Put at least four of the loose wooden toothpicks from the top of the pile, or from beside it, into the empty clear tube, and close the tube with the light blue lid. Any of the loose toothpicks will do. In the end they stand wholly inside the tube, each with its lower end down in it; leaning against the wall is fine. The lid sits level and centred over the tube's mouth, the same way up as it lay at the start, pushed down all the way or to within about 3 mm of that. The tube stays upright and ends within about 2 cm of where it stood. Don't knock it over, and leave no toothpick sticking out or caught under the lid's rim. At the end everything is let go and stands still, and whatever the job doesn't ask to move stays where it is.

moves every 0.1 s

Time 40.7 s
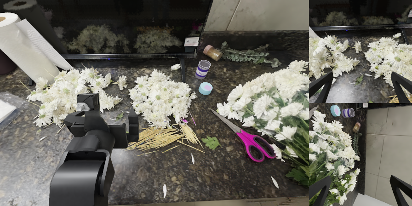C555 R589535277497540592499408540099e662538214 L473572297499533594600502500099e460599187

R493506500496501500460 L493497496
R486511501493503499460 L486494491500502500500
R466521504486503500460 L466486482500503501500
R458532504479506499460 L451481472500503503500
R458545504471511495465e433329606 L442478467501502505500
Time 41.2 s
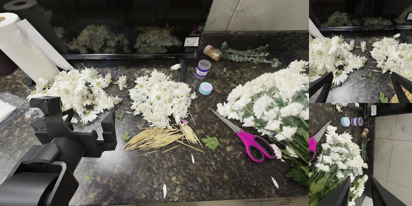C555 R577540277496553585504415553025e654525233 L460567290506534594600499494099e448595182

R455559504464517493481e404350609 L444477467501503504500
R451566506460521491500e386381606 L445477468500502504500
R454567510461523487500e381415591 L447478469500502504500
R458559516467522487500e394455566 L462484477500502503500
R453541521479513495500 L471492485500500504500
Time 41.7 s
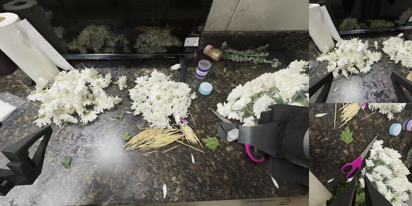C555 R553565276515588545514454587013e617493266 L438557277510533594599501489099e428583166

R458540513476516505500 L488498493
R452542512476514506500 L492504496
R451538512480513507500e457524515 L497505499
R457536512482513507500e461519511 L497505499
R477531513490508502500 L497505499
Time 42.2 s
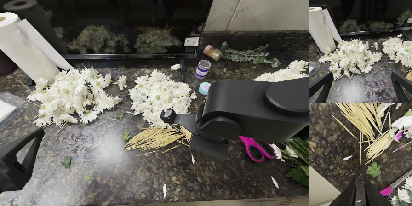C555 R532584277511599501537495593013e599508274 L437555276511531594599502488099e427581164

R488532509495506501500 L497505499
R495523503498503501500e487504502 L497503500
R497515502e487494502 L498502500
R500505503
R499498506
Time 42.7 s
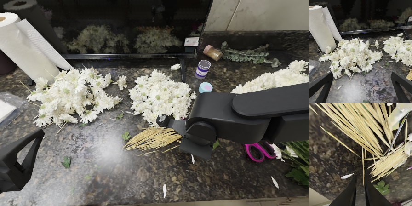C555 R529596278510599495541500591013e594512275 L436556276511532594599502488099e427581164

R498496505
R498497505
R498497504
R498497503
R498498501
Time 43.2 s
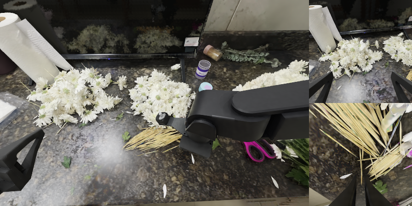C555 R529595279510599496542500591013e593511275 L436556276511532594599502488099e427581164

hold
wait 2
R501506500500499500500
R502511499500498500500
R503510498
R502507498e497499500
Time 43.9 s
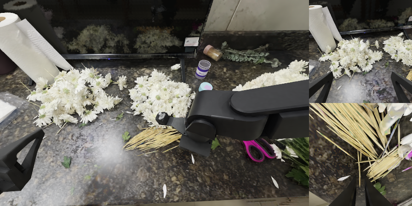C555 R529596280509600497540499591013e593511275 L436556276511532594599502488099e427581164

R501505497e497499500
R502504497
hold
hold
R501506499
R501511499
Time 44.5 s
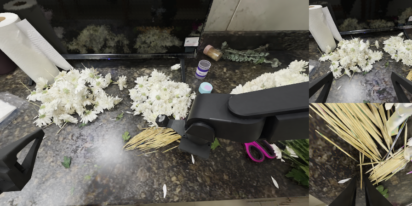C555 R529598279509599496540500592013e592511275 L436556276511532594599502488099e427581164

R501509500
R500507498
R499504497
R500504497
R500504497
R500504497
R500504497
R500504497
R500504497
R500504497
R500504497
R500504497
R500504497
R500504497499500500495
R500504497499500500495
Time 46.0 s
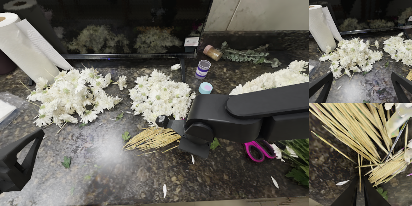C555 R529598280510599496540499592010e592512275 L436556276511532594599502488099e427581164

R500504498499500500495
R501504500499501500495
R502504500
R502504500
R502504500
R503504500
R502497500500501500508
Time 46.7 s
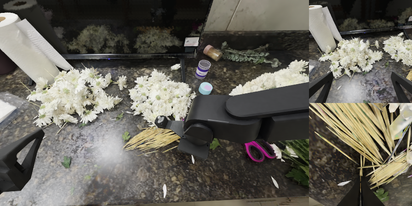C555 R528598279510599496539500592000e592512275 L436556276511532594599502488099e427581164

R502491500
R502486500
R501481500
R500484499e500482500
R500486501e500484500
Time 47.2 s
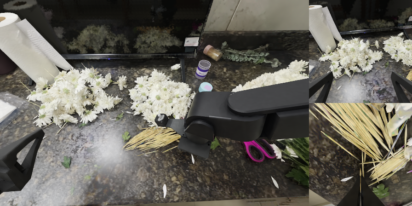C555 R528596279509599495541501591001e592510275 L436556276511532594599502488099e427581164

R502491502
R501494498
R501495498
R502494498
R501495499
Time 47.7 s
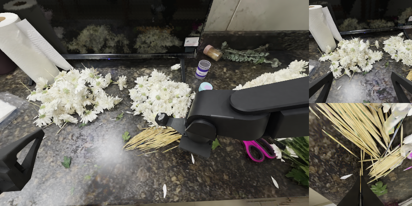C555 R528595279509599496540500592001e591508275 L436556276511532594599502488099e427581164

R500496500
R501498500
hold
hold
hold
hold
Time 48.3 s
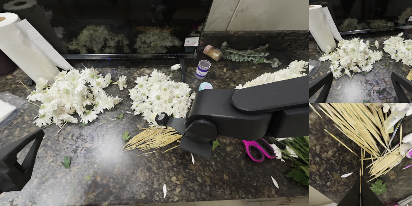C555 R528594279509599496540500592001e592508275 L436556276511532594599502488099e427581164

hold
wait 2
R502495505500509500500
R504490510500518500500
R507480531502527503500
R510473548504534505500
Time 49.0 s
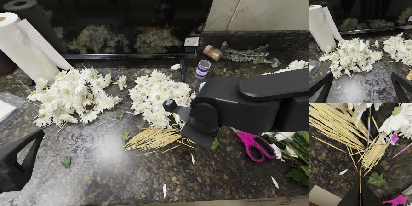C555 R530591281508599493559501581001e594507275 L436556276511532594599502488099e427581164

R517471569509538506500
R520473576512539507500
R522480575513539506500
R522484574513538505500
R522489570512539503500
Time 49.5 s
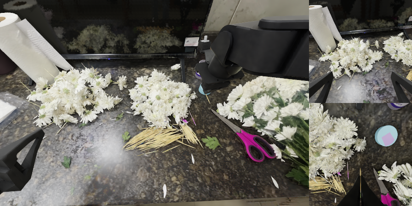C555 R542576320499599515598498518001e599505273 L436556276511532594599502488099e427581164

R521491567512539502500
R515495560511537500500
R516496558511538499500
R513497551510526498500
R511500541508514497500
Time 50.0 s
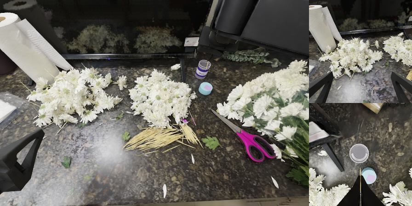C555 R548570349512593534594501465001e584508276 L436556276511532594599502488099e427581164

R512503527505509497500
R509505516502507498500
R504506507501503499500
R500507501
R499508499
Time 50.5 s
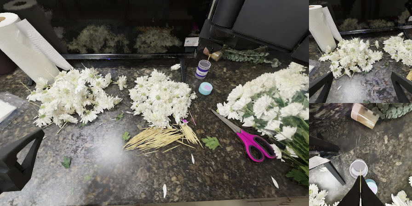C555 R551569355516591538591501460001e578508276 L436556276511532594599502488099e427581164

R499508498
R500508498
R499506499
R499502500
hold
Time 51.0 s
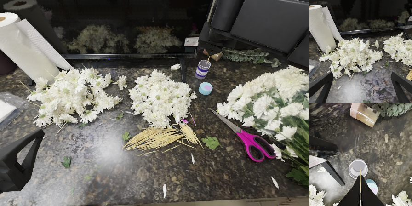C555 R551571355516591537591500459001e578509276 L436556276511532594599502488099e427581164

hold
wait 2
R501499505502500499500
R502498510504501498500
R503498515505501497500
R503498517506500497500
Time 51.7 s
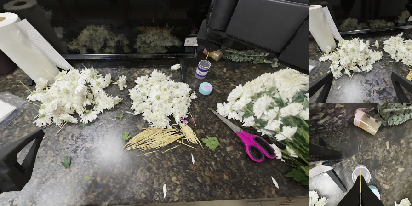C555 R551570360519588543592500460001e574510275 L436556276511532594599502488099e427581164

R507502513508502496500
R509507510510502495500
R503516500510500495500
R497520492510500496500
R490521489508497497500
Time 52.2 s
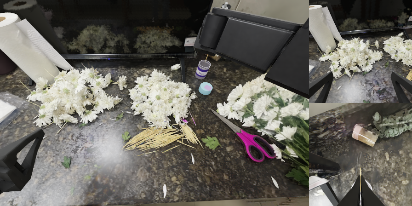C555 R553573363528576558590499457001e574516275 L436556276511532594599502488099e427581164

R492520490507497497500
R495513493507498497500
R497510494506498498500
R499504497504499499500
R501501498
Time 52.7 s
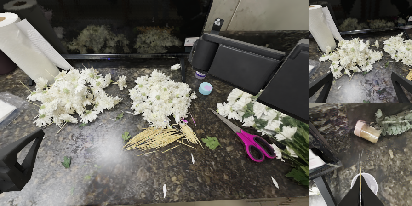C555 R550580359531567567591499459001e577526274 L436556276511532594599502488099e427581164

R501498500
R501497500
R501498500
R501497500
R502498501
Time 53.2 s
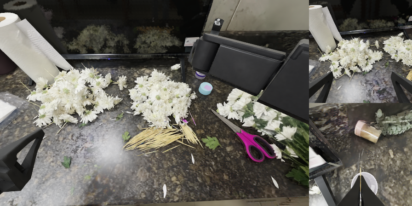C555 R550580359531567568591500459001e577526274 L436556276511532594599502488099e427581164

R502498501
R501498501
R501499501
hold
hold
hold
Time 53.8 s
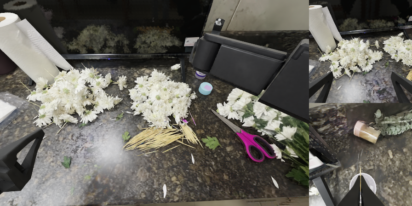C555 R551580359531567568591500459001e578526274 L436556276511532594599502488099e427581164

hold
R500500500500500500514
R500500500500500500513
R500500500500500500508
hold
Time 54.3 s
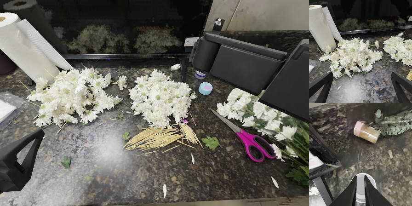C555 R551580359531567568591500459012e578526274 L436556276511532594599502488099e427581164

hold
hold
R499495498
R498490497
R492483490498493501500
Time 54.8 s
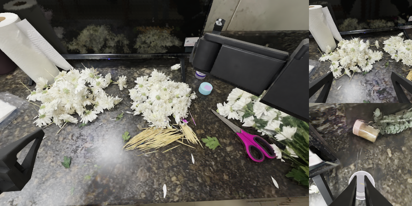C555 R550579358530568567591499459012e580524274 L436556276511532594599502488099e427581164

R487475485497488502500
R479477476494475502500
R468487466489463503500
R467493457487458500500
R468495455486457498500
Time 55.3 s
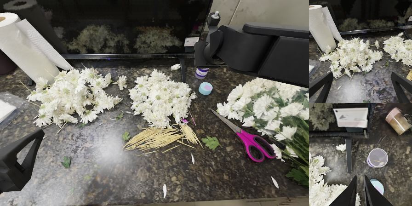C555 R538573343491581558599501514012e598513274 L436556276511532594599502488099e427581164

R467496455486457496500
R471497456487459494500e511483497
R474501458489459491500e501489499
R473505460489460490500
R474508463492461487500
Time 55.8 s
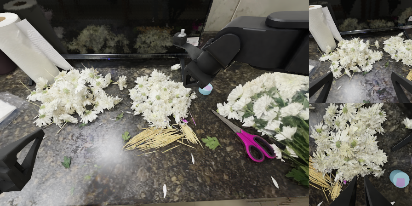C555 R523574318472594518558501581012e601505273 L436556276511532594599502488099e427581164

R471510467494461487500
R469513465495460485500
R470513468498461484500e453502506
R469512469501461484500e449503504
R466514466501461486500
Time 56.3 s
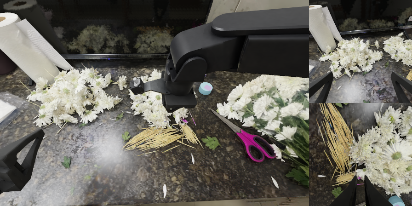C555 R510580298494600499484500599012e581503275 L436556276511532594599502488099e427581164

R469518466503464487500
R472520470505468488500
R482523480503479492500
R488527488502490495500
R497525496500497497500
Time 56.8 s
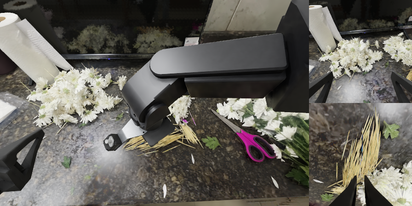C555 R500588286508599507444499583013e563506274 L436556276511532594599502488099e427581164

R499518500
R498508502
R497504500e498508500
R497504499e499507500
R495504498
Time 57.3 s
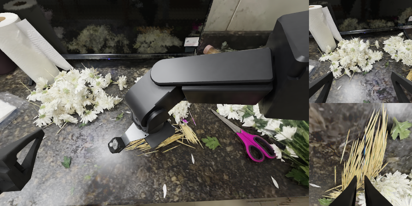C555 R501593286510599506444500583013e563509274 L436556276511532594599502488099e427581164

R497501501
R497501501
R497501500
R498501498
R499501499
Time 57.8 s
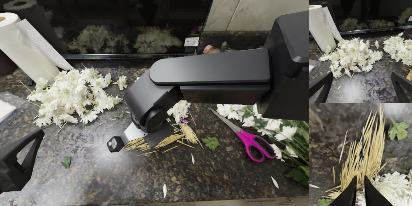C555 R501593287510599506444500583013e562510274 L436556276511532594599502488099e427581164

hold
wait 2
R500507498
R501513497
R502511497
R501503499
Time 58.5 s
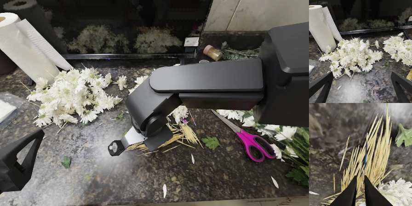C555 R500596285509599505444501583013e562512274 L436556276511532594599502488099e427581164

R501499502
R501499502
R501499502
R501499502
R501504502
R501509501
R501507500
R500505498e503509500
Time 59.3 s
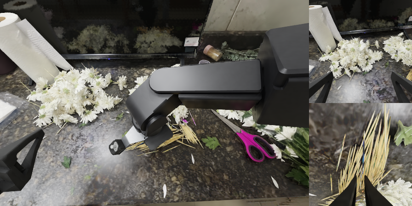C555 R500597286509599507444500583013e562513274 L436556276511532594599502488099e427581164

R501505497499501500495e503508500
R500506496499501501495
R502505497499500500495
R503505496498500500495
R504505496
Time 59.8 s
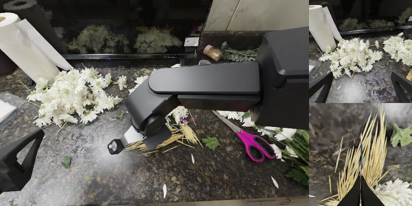C555 R500597287508599507445499583000e562514274 L436556276511532594599502488099e427581164

R504505497
R502505496
R502505496
R502500496499502499508
R502496497499504499500
R501494497499509500500
R501492498500514501500
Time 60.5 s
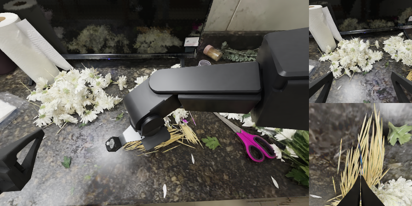C555 R500596286510599505455500589001e563514274 L436556276511532594599502488099e427581164

R502488499500514501500
R502484499499513501500
R498486499500506501500
R498490501e500489500
R499492501e500490500
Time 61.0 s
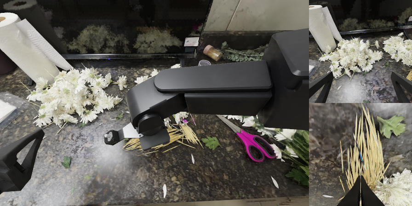C555 R501595284511599502468502595001e565514274 L436556276511532594599502488099e427581164

R500491504
R499491503
R499492502
R498493501
R499496501
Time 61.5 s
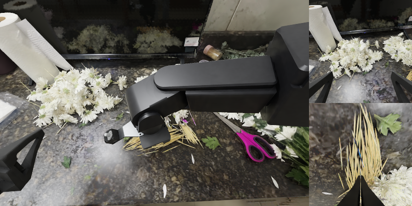C555 R501593285511599503468501595001e565512274 L436556276511532594599502488099e427581164

R499498501
R500499500
hold
R500495506500513501500
R500490513500527500500
R511481533501540503500
R521474550501549507500e526486503
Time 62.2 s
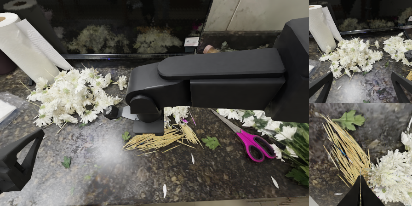C555 R501588291508600497513502599001e568511275 L436556276511532594599502488099e427581164

R537472566504553510500e538483503
R546473577508554509500
R551481571508555509500
R552486569510555508500
R553488561511553507500
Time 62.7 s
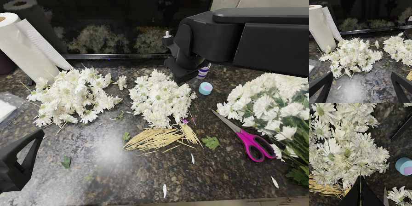C555 R520577323495599511585498552001e583507276 L436556276511532594599502488099e427581164

R555490559511554505500
R556493553511554502500
R555496550511554500500
R538499542510536499500
R528500538510520497500
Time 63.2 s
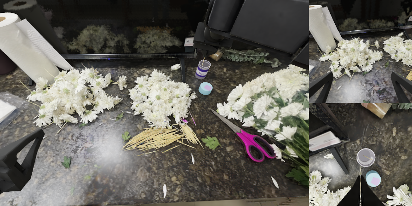C555 R546569352513592536594500466001e579509276 L436556276511532594599502488099e427581164

R527504532510511495500e482513500
R525507526510506495500
R513517513508503497500
R507518506508502495500
R500522497509501495500
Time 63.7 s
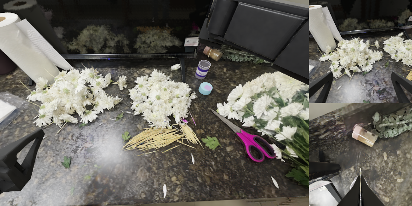C555 R554569364525580554591500458001e576514275 L436556276511532594599502488099e427581164

R495525491510500495500
R489528488508497497500
R497527489506499497500
R500520492506500497500
R499515493506499497500
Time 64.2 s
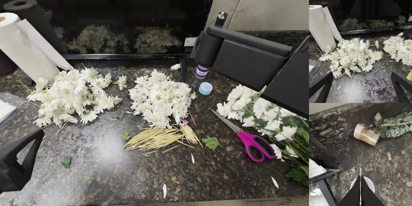C555 R551577360530568567591500459001e579525274 L436556276511532594599502488099e427581164

R500512494503499498500
R502510496
R504506499
R505505499
R505505499
R504505499
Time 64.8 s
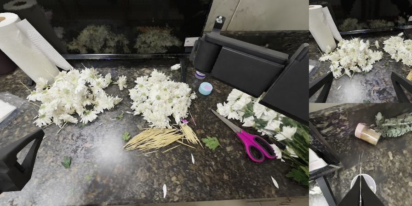C555 R550578360530566569592500460001e579528274 L436556276511532594599502488099e427581164

R504505499
R503504499
R503502500
hold
hold
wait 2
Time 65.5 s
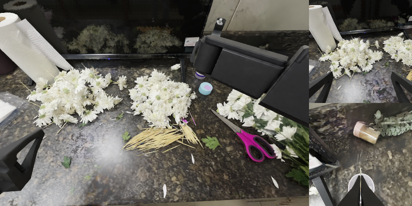C555 R551579359530567568592500460001e580528274 L436556276511532594599502488099e427581164

R500500500500501500514
R500500500500501500513
R499500500500500500508
hold
hold
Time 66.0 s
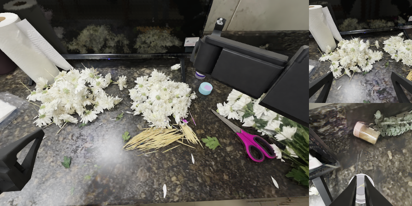C555 R551579359530567568591500460013e580528274 L436556276511532594599502488099e427581164

hold
R500495498
R499490497
R490482489498492502500
R485476482496486503500
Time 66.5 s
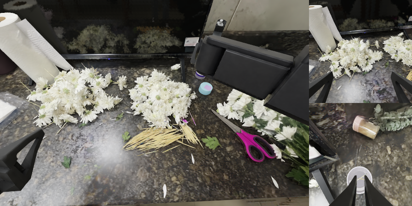C555 R551579355527571565593499463013e584527274 L436556276511532594599502488099e427581164

R480473472493473503500
R470479462489462503500
R469486452487456501500
R470490448485456499500
R472492448485457495500
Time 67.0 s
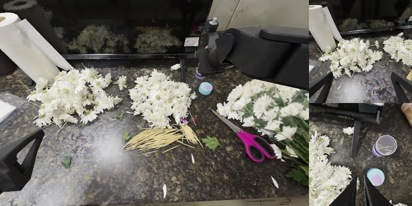C555 R538574334485587547595500530013e605515272 L436556276511532594599502488099e427581164

R474493450486457493500e515481496
R475500451487458491500e505488499
R477506453488460490500
R477509453490459487500
R475509455493459486500
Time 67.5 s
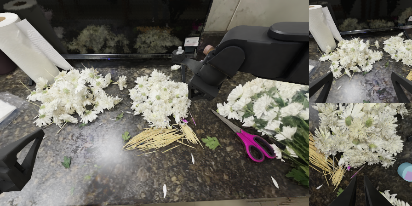C555 R527578308481598508546502589013e604509272 L436556276511532594599502488099e427581164

R472510456496459484500
R474511457498459483500
R476512461500463484500
R478514465502466485500
R486519477502477490500
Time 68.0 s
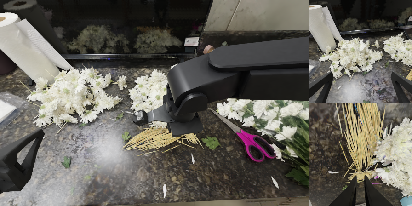C555 R515587287507600501480500598013e584506275 L436556276511532594599502488099e427581164

R491521488502488494500e471498500
R499518497500496497500e482497500
R504514502501499497500
R500504503
R498500500
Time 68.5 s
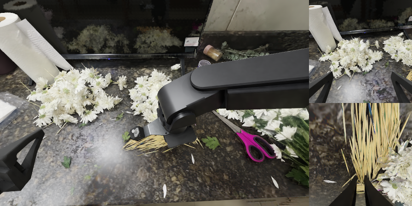C555 R515593285511599503474500596013e577507276 L436556276511532594599502488099e427581164

R497498499
R498498499
R498498499
R498498499
R498499499
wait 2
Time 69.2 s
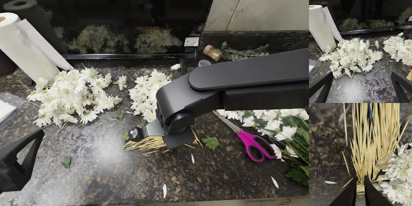C555 R514593285511599503473500596013e577507275 L436556276511532594599502488099e427581164

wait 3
R503506501
R507512502500498500500
R507510502
R505506501
R502503501
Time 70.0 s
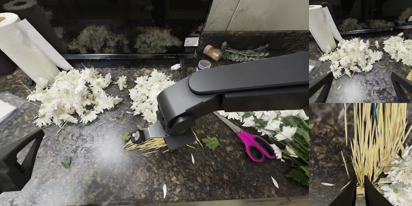C555 R515595285510599504470499596013e576507276 L436556276511532594599502488099e427581164

R503503501
R502502501
R502501501
R502505501
R502509501
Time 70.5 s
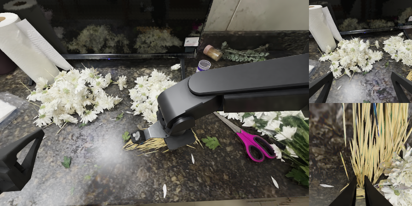C555 R515597285510599504471500596013e576508276 L436556276511532594599502488099e427581164

R501508500
R502504500
R502504500500501500495
R502504500500501500495
R502505500499501499495
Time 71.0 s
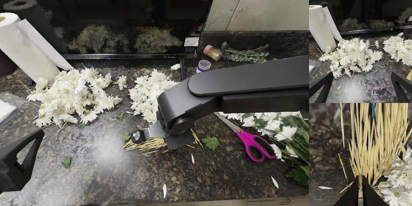C555 R515597286510599504471499596005e576509276 L436556276511532594599502488099e427581164

R502505499499500499495
R502505499
R502505498
R502504498
R502504498
R502498498499500499508
R502491498
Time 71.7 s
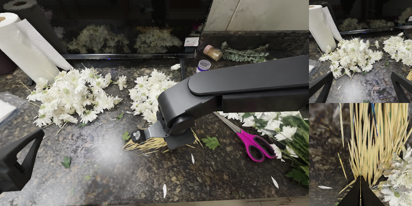C555 R515597286510599504471500596000e577509276 L436556276511532594599502488099e427581164

R501486499
R500481500
R498483501
R498488500
R497492498
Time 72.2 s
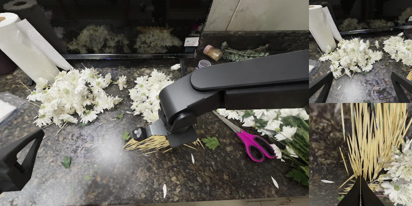C555 R517595286512599502473501596001e577507276 L436556276511532594599502488099e427581164

R497492498
R497492498
R497492498
R497493499
R499495499
R500498499
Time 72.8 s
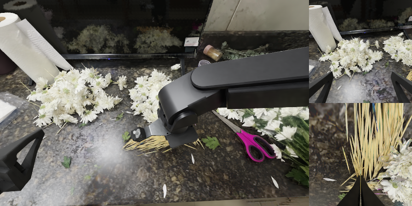C555 R516593285511599503471501596001e577506275 L436556276511532594599502488099e427581164

hold
hold
hold
R499495507500514500500
R499491513500527500500
R506482534502538504500
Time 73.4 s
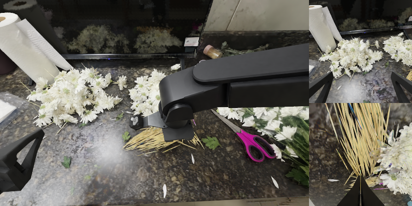C555 R515591287512599500491501600001e578506275 L436556276511532594599502488099e427581164

R513474551502548506500
R526472571505554509500e526489498
R531474579508554510500e523492498
R539480577509553508500
R538486574510554508500
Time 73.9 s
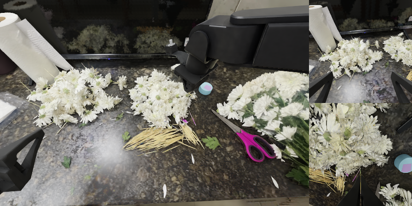C555 R526578317496600505575499566001e589503275 L436556276511532594599502488099e427581164

R540490567511553506500
R541492562512553504500
R539496554511552501500
R534497550511552499500
R521499541511535498500e456517502
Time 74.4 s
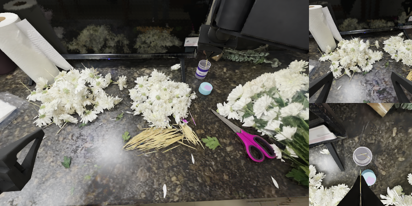C555 R547569351511594533596499472001e582506275 L436556276511532594599502488099e427581164

R519502535511520497500e462516500
R519509526509511497500
R520508522509506495500
R509512511510503494500
R501518502510502494500
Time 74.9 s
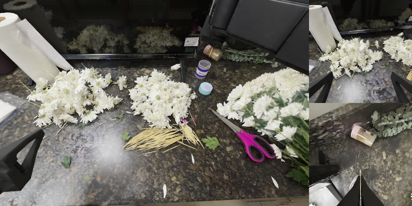C555 R555568364523584549591500458001e573510275 L436556276511532594599502488099e427581164

R492525493509498495500
R489526489509497495500
R493526489508498496500
R491525489507498497500
R491521490506498497500
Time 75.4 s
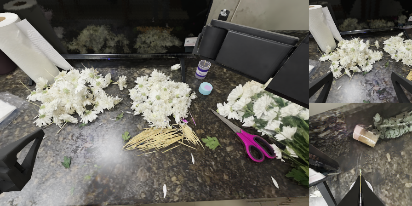C555 R553576362529571564591500458001e578521275 L436556276511532594599502488099e427581164

R494517491505499497500
R497511494503500498500
R498508496
R500506498
R500506498
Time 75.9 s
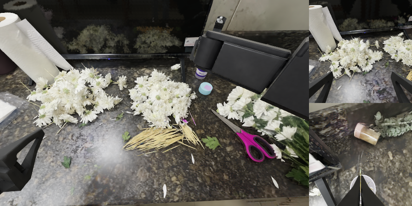C555 R551578360530567568591501459001e579525274 L436556276511532594599502488099e427581164

R500506498
R500506498
R500504499
hold
hold
hold
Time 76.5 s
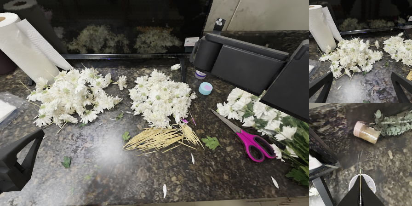C555 R551580360530567568591500459001e579526274 L436556276511532594599502488099e427581164

R500500500499500500514
R500500500499500500513
R500499500500500500508
hold
hold
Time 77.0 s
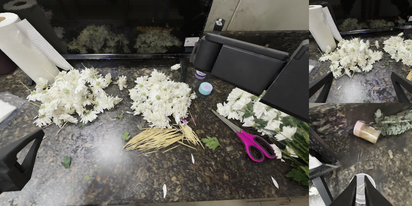C555 R551580359530567568591500459012e579526274 L436556276511532594599502488099e427581164

hold
R499495499
R498490498
R493483489498496501500
R490475483496492502500
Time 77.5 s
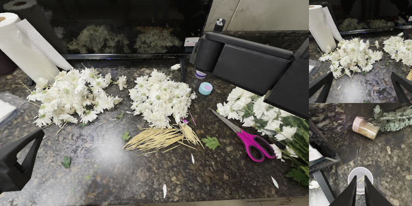C555 R550578356529571565592499460012e582524274 L436556276511532594599502488099e427581164

R484475469490482504500
R478483455483475506500
R475489445480469504500
R473494441478468502500
R474502440477469499500
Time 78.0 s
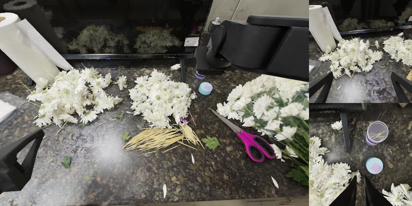C555 R539575330498592538600500505012e598509274 L436556276511532594599502488099e427581164

R477509441477470497500
R481516442478471494500e498493500
R484519444478472491500e490498502
R483522450481475491500
R482524456485478491500
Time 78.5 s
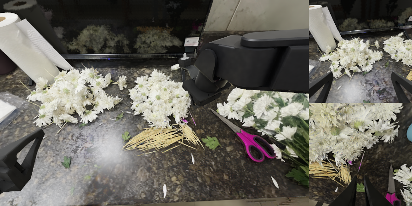C555 R531583303501600498586500552012e595506274 L436556276511532594599502488099e427581164

R485525469490485494500
R492526484495493496500
R499523493497498498500e488507502
R500517499e491503501
R501507502
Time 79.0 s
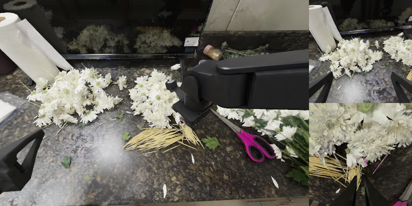C555 R528593296506599491579501561012e588509275 L436556276511532594599502488099e427581164

R500502502
hold
hold
hold
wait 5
R498506499
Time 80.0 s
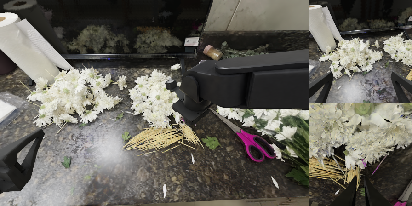C555 R528593297506599491580500561013e588509275 L436556276511532594599502488099e427581164

R496512498
R497511497
R499507497
R501502500
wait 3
R500506499
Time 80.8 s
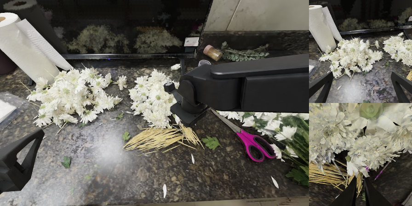C555 R527596296506599491580500561013e586510275 L436556276511532594599502488099e427581164

R500510499
R500509498
R500505499
R500505498500499499495
R501505498500499499495
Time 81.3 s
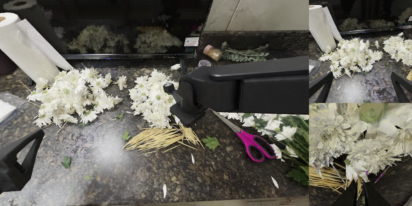C555 R527597297506600492579500561008e586511275 L436556276511532594599502488099e427581164

R501505497499500499495
R501505497499500499495
R501505497
R502504497
R502504497
R502504497
R503498496499500500508
R503491495
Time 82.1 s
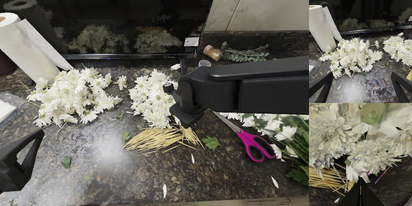C555 R526597297506600492579500561000e586511276 L436556276511532594599502488099e427581164

R504485494
R503479492
R503482497
R502487501e503487499
R501492500e501490500
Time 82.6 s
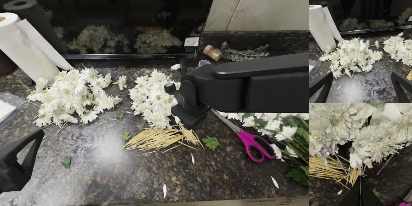C555 R527594294506599490580501560000e587509275 L436556276511532594599502488099e427581164

R502492502
R500492500
R500493499
R500494500
R501496501
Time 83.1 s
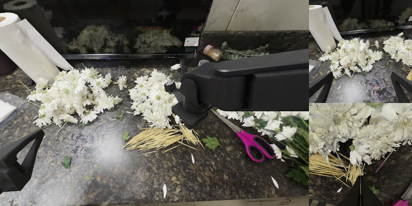C555 R528593294507599491579500561000e587507275 L436556276511532594599502488099e427581164

R501498501
hold
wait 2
R502495503500506500500
R505491505500512500500
R509481522503518502500
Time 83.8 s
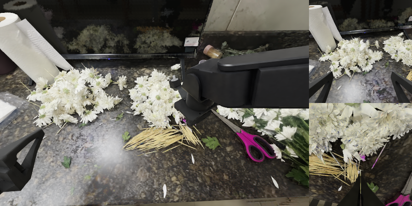C555 R529591295507599490584500554001e588506275 L436556276511532594599502488099e427581164

R512473535506523503500
R518471552511526504500
R521473562513527504500
R524480563513528503500
R523485564513528502500
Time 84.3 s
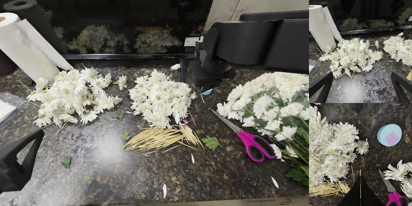C555 R537579317500600507599499514001e593503274 L436556276511532594599502488099e427581164

R522488561512527500500
R521490560513527499500
R515491556513526498500e467513504
R517495554511527497500
R516502545510520498500
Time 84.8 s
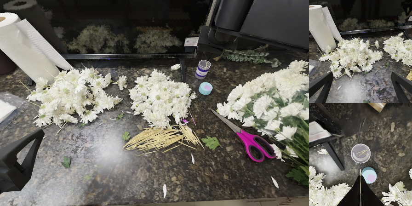C555 R547570350511594531595500467001e581505275 L436556276511532594599502488099e427581164

R517501540511513496500
R518503530510508495500
R517506523510505494500
R508513511510502495500
R502518503510502495500
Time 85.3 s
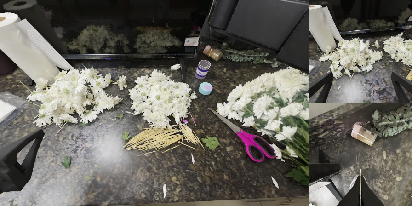C555 R554569364523583551591500458001e573509275 L436556276511532594599502488099e427581164

R492523494509499496500
R492526489508499496500
R493527488507498496500
R492526489507498496500
R491521490506498497500
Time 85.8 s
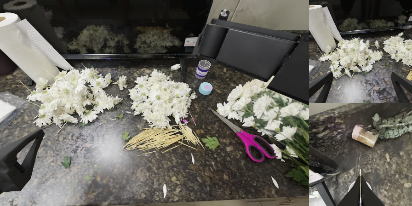C555 R553576362530571564591500458001e577519275 L436556276511532594599502488099e427581164

R493517491505499498500
R496511494503499499500
R498509496
R500506498
R501505498
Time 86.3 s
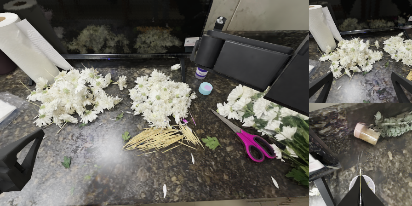C555 R551579360530567568591500460001e579523275 L436556276511532594599502488099e427581164

R501506498
R500506498
R500506498
R500504499
hold
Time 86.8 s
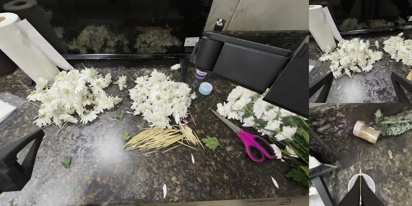C555 R551580359530567568591500460001e579524275 L436556276511532594599502488099e427581164

hold
hold
R500500500500500500514
R500500500500500500513
R500500500500500500508
hold
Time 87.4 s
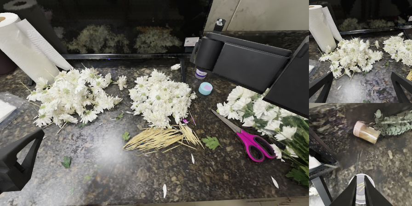C555 R551580359530567568591500460012e579524275 L436556276511532594599502488099e427581164

hold
hold
R499495498
R498491497
R496483489498498501540
R496478481495496503540
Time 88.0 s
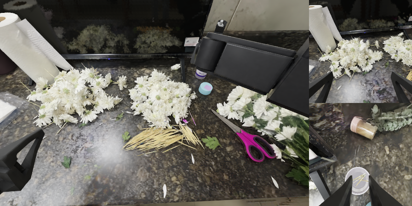C555 R552579355530571564591499459036e582523275 L436556276511532594599502488099e427581164

R496479470491491505540
R496487458486487506527
R495501456486487505515
R496507462489488504505
R494515476493492503500
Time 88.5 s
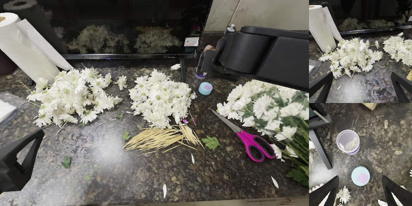C555 R551579337514586550596500473072e598517274 L436556276511532594599502488099e427581164

R499520488497496501500
R499521494
R501519495
R502507500
R502501501
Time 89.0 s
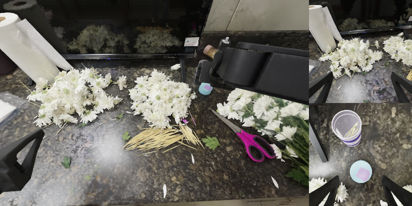C555 R550586334511587548597501476072e599521273 L436556276511532594599502488099e427581164

R503500502
R503500502
R503500502
R503500502
R502500502
R501499501
hold
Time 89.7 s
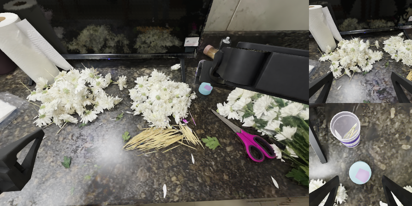C555 R551586335512587548597500476072e599522273 L436556276511532594599502488099e427581164

hold
R500505502501502499500
R500510504501504499500
R500523503500506500500
R494528502500506501500
R494524499499504501500
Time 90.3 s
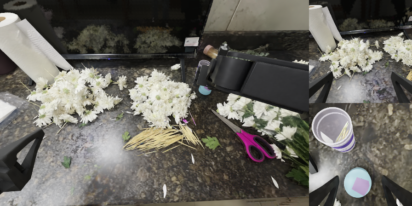C555 R552594337517585549595500468072e596527273 L436556276511532594599502488099e427581164

R496516499
R497506500
R496502499
R494501499499500500467
R494501499499499500467
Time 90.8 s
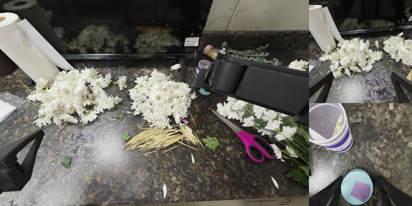C555 R553596337518586549594500466053e595530272 L436556276511532594599502488099e427581164

R494500499500499501480
R495499499500499501492
R496501498500499500492
R497501498500500500492
R496489499501499500490
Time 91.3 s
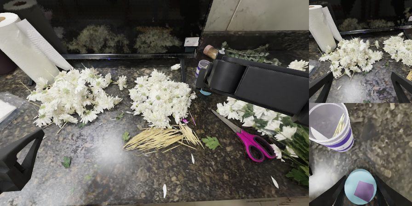C555 R553596337518586549594499466047e595530273 L436556276511532594599502488099e427581164

R497478500503499499490
R497463502513499496490
R497450506522499493490
R492458503520497495490
R495467504519498494490
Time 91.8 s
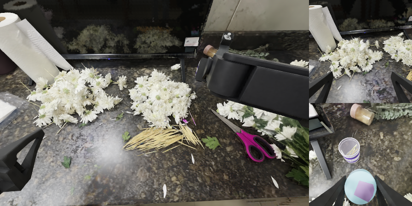C555 R551580339525569568594499467047e595529273 L436556276511532594599502488099e427581164

R496483512512499497490
R491499518503499500490
R497504521
R502501522
R508499521501503498490
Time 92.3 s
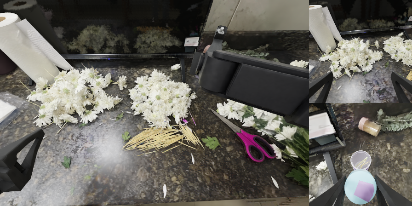C555 R547578347524562575595501469047e590529273 L436556276511532594599502488099e427581164

R508496522501502498490
R508496518
R509496514
R507497509
R505495505
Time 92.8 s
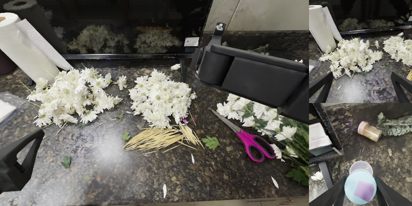C555 R549578353526562575595500468047e587527274 L436556276511532594599502488099e427581164

R502494503
R502494503
R502494503
R502494503
R502496502
R502499501
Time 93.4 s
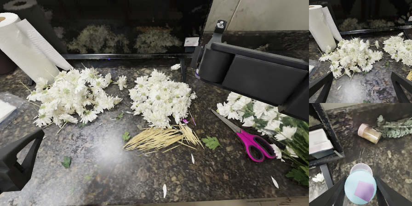C555 R549577353526561575595500468047e587527274 L436556276511532594599502488099e427581164

hold
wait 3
R501501503
R501502505
R502501506
R501500505
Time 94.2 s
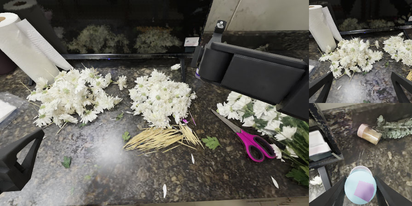C555 R550578355526561575595500467047e586527274 L436556276511532594599502488099e427581164

R501499505
R501499506
R501499505
R501499504
R501499504
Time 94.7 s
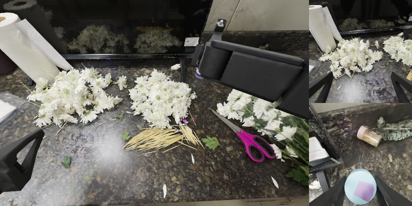C555 R551578358526561575594500467047e585526274 L436556276511532594599502488099e427581164

R501499504
R501500505497500502490
R501501505493500503490
R502499505491501503490
R502499505490501503490
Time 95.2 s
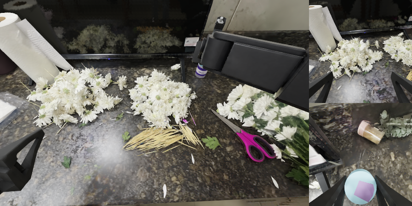C555 R551579359523570567595500468047e583522275 L436556276511532594599502488099e427581164

R502501505490501504490
R504502505490501503490
R505502504490501503490
R505501504490502503490
R504502503492502503490
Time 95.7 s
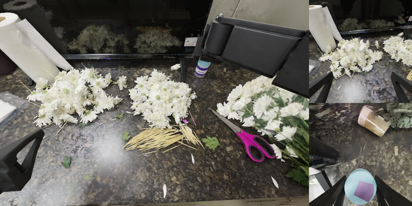C555 R551581360518583552595500468047e578517275 L436556276511532594599502488099e427581164

R503503503494502502490
R502506499496501502490
R501506498
R499505497
R498505497
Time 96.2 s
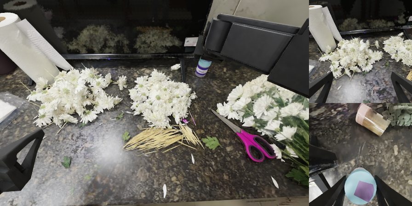C555 R552581361518585549594499467047e575516275 L436556276511532594599502488099e427581164

R497504497
R498504497
R498504497
R497504497
R497503498
R500502499
R501502499
R501502499
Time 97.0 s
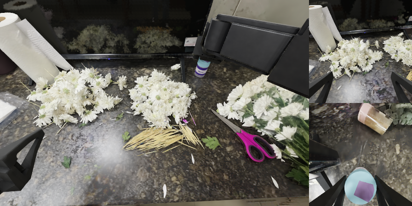C555 R551582360517586549595500468047e575516275 L436556276511532594599502488099e427581164

R501502499
R501502500
R501502500
hold
hold
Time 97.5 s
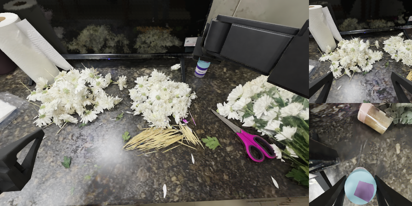C555 R551582360517586549595500468047e575516275 L436556276511532594599502488099e427581164

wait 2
R501502499
R501503499
R501506498
R501506498
R501506498
R499504499
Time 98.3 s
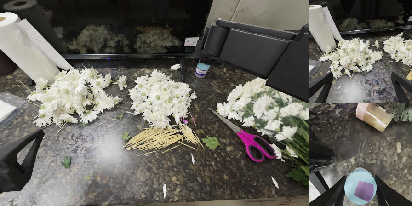C555 R551585360517586549594500467047e575518275 L436556276511532594599502488099e427581164

R499502499500500500514
R499502499500500500511
R499502499500500500507
hold
hold
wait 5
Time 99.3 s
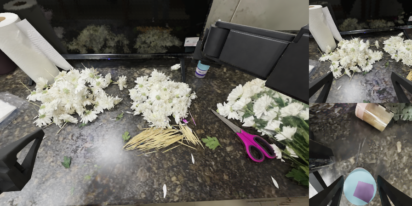C555 R551585360517586549594500467056e575518275 L436556276511532594599502488099e427581164

R499495500500499500516
R499491500500499500516
R500479498500500500510
R501470497
R497458493503499499500
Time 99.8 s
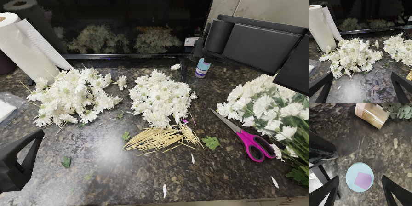C555 R551579357518587547594499465072e578515275 L436556276511532594599502488099e427581164

R492457485503498499500
R489469484501496501500
R490478488501497501500
R496488494
R499492500
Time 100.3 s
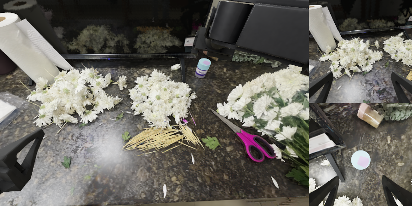C555 R548570350517586548595500467072e584509276 L436556276511532594599502488099e427581164

R502493503
R503493503
R503493503
R503493503
R503494503
R502497501
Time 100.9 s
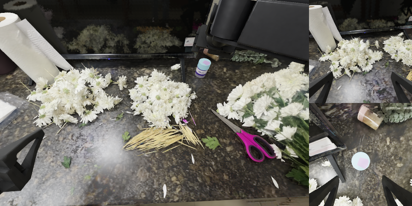C555 R548569351517586549594500467072e585508276 L436556276511532594599502488099e427581164

hold
hold
hold
hold
hold
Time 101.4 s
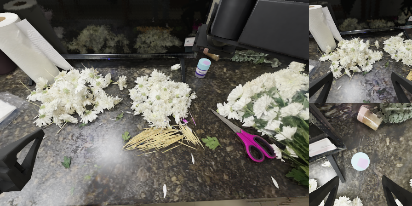C555 R548568351517586549594500467072e585508276 L436556276511532594599502488099e427581164

hold
hold
hold
hold
hold
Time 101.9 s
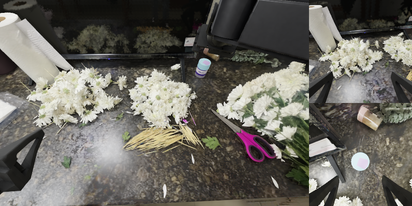C555 R548568351517586549594500467072e585508276 L436556276511532594599502488099e427581164

hold
hold
hold
hold
hold
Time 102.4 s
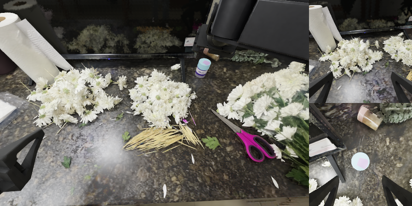C555 R548568351517586549594500467072e585508276 L436556276511532594599502488099e427581164

done
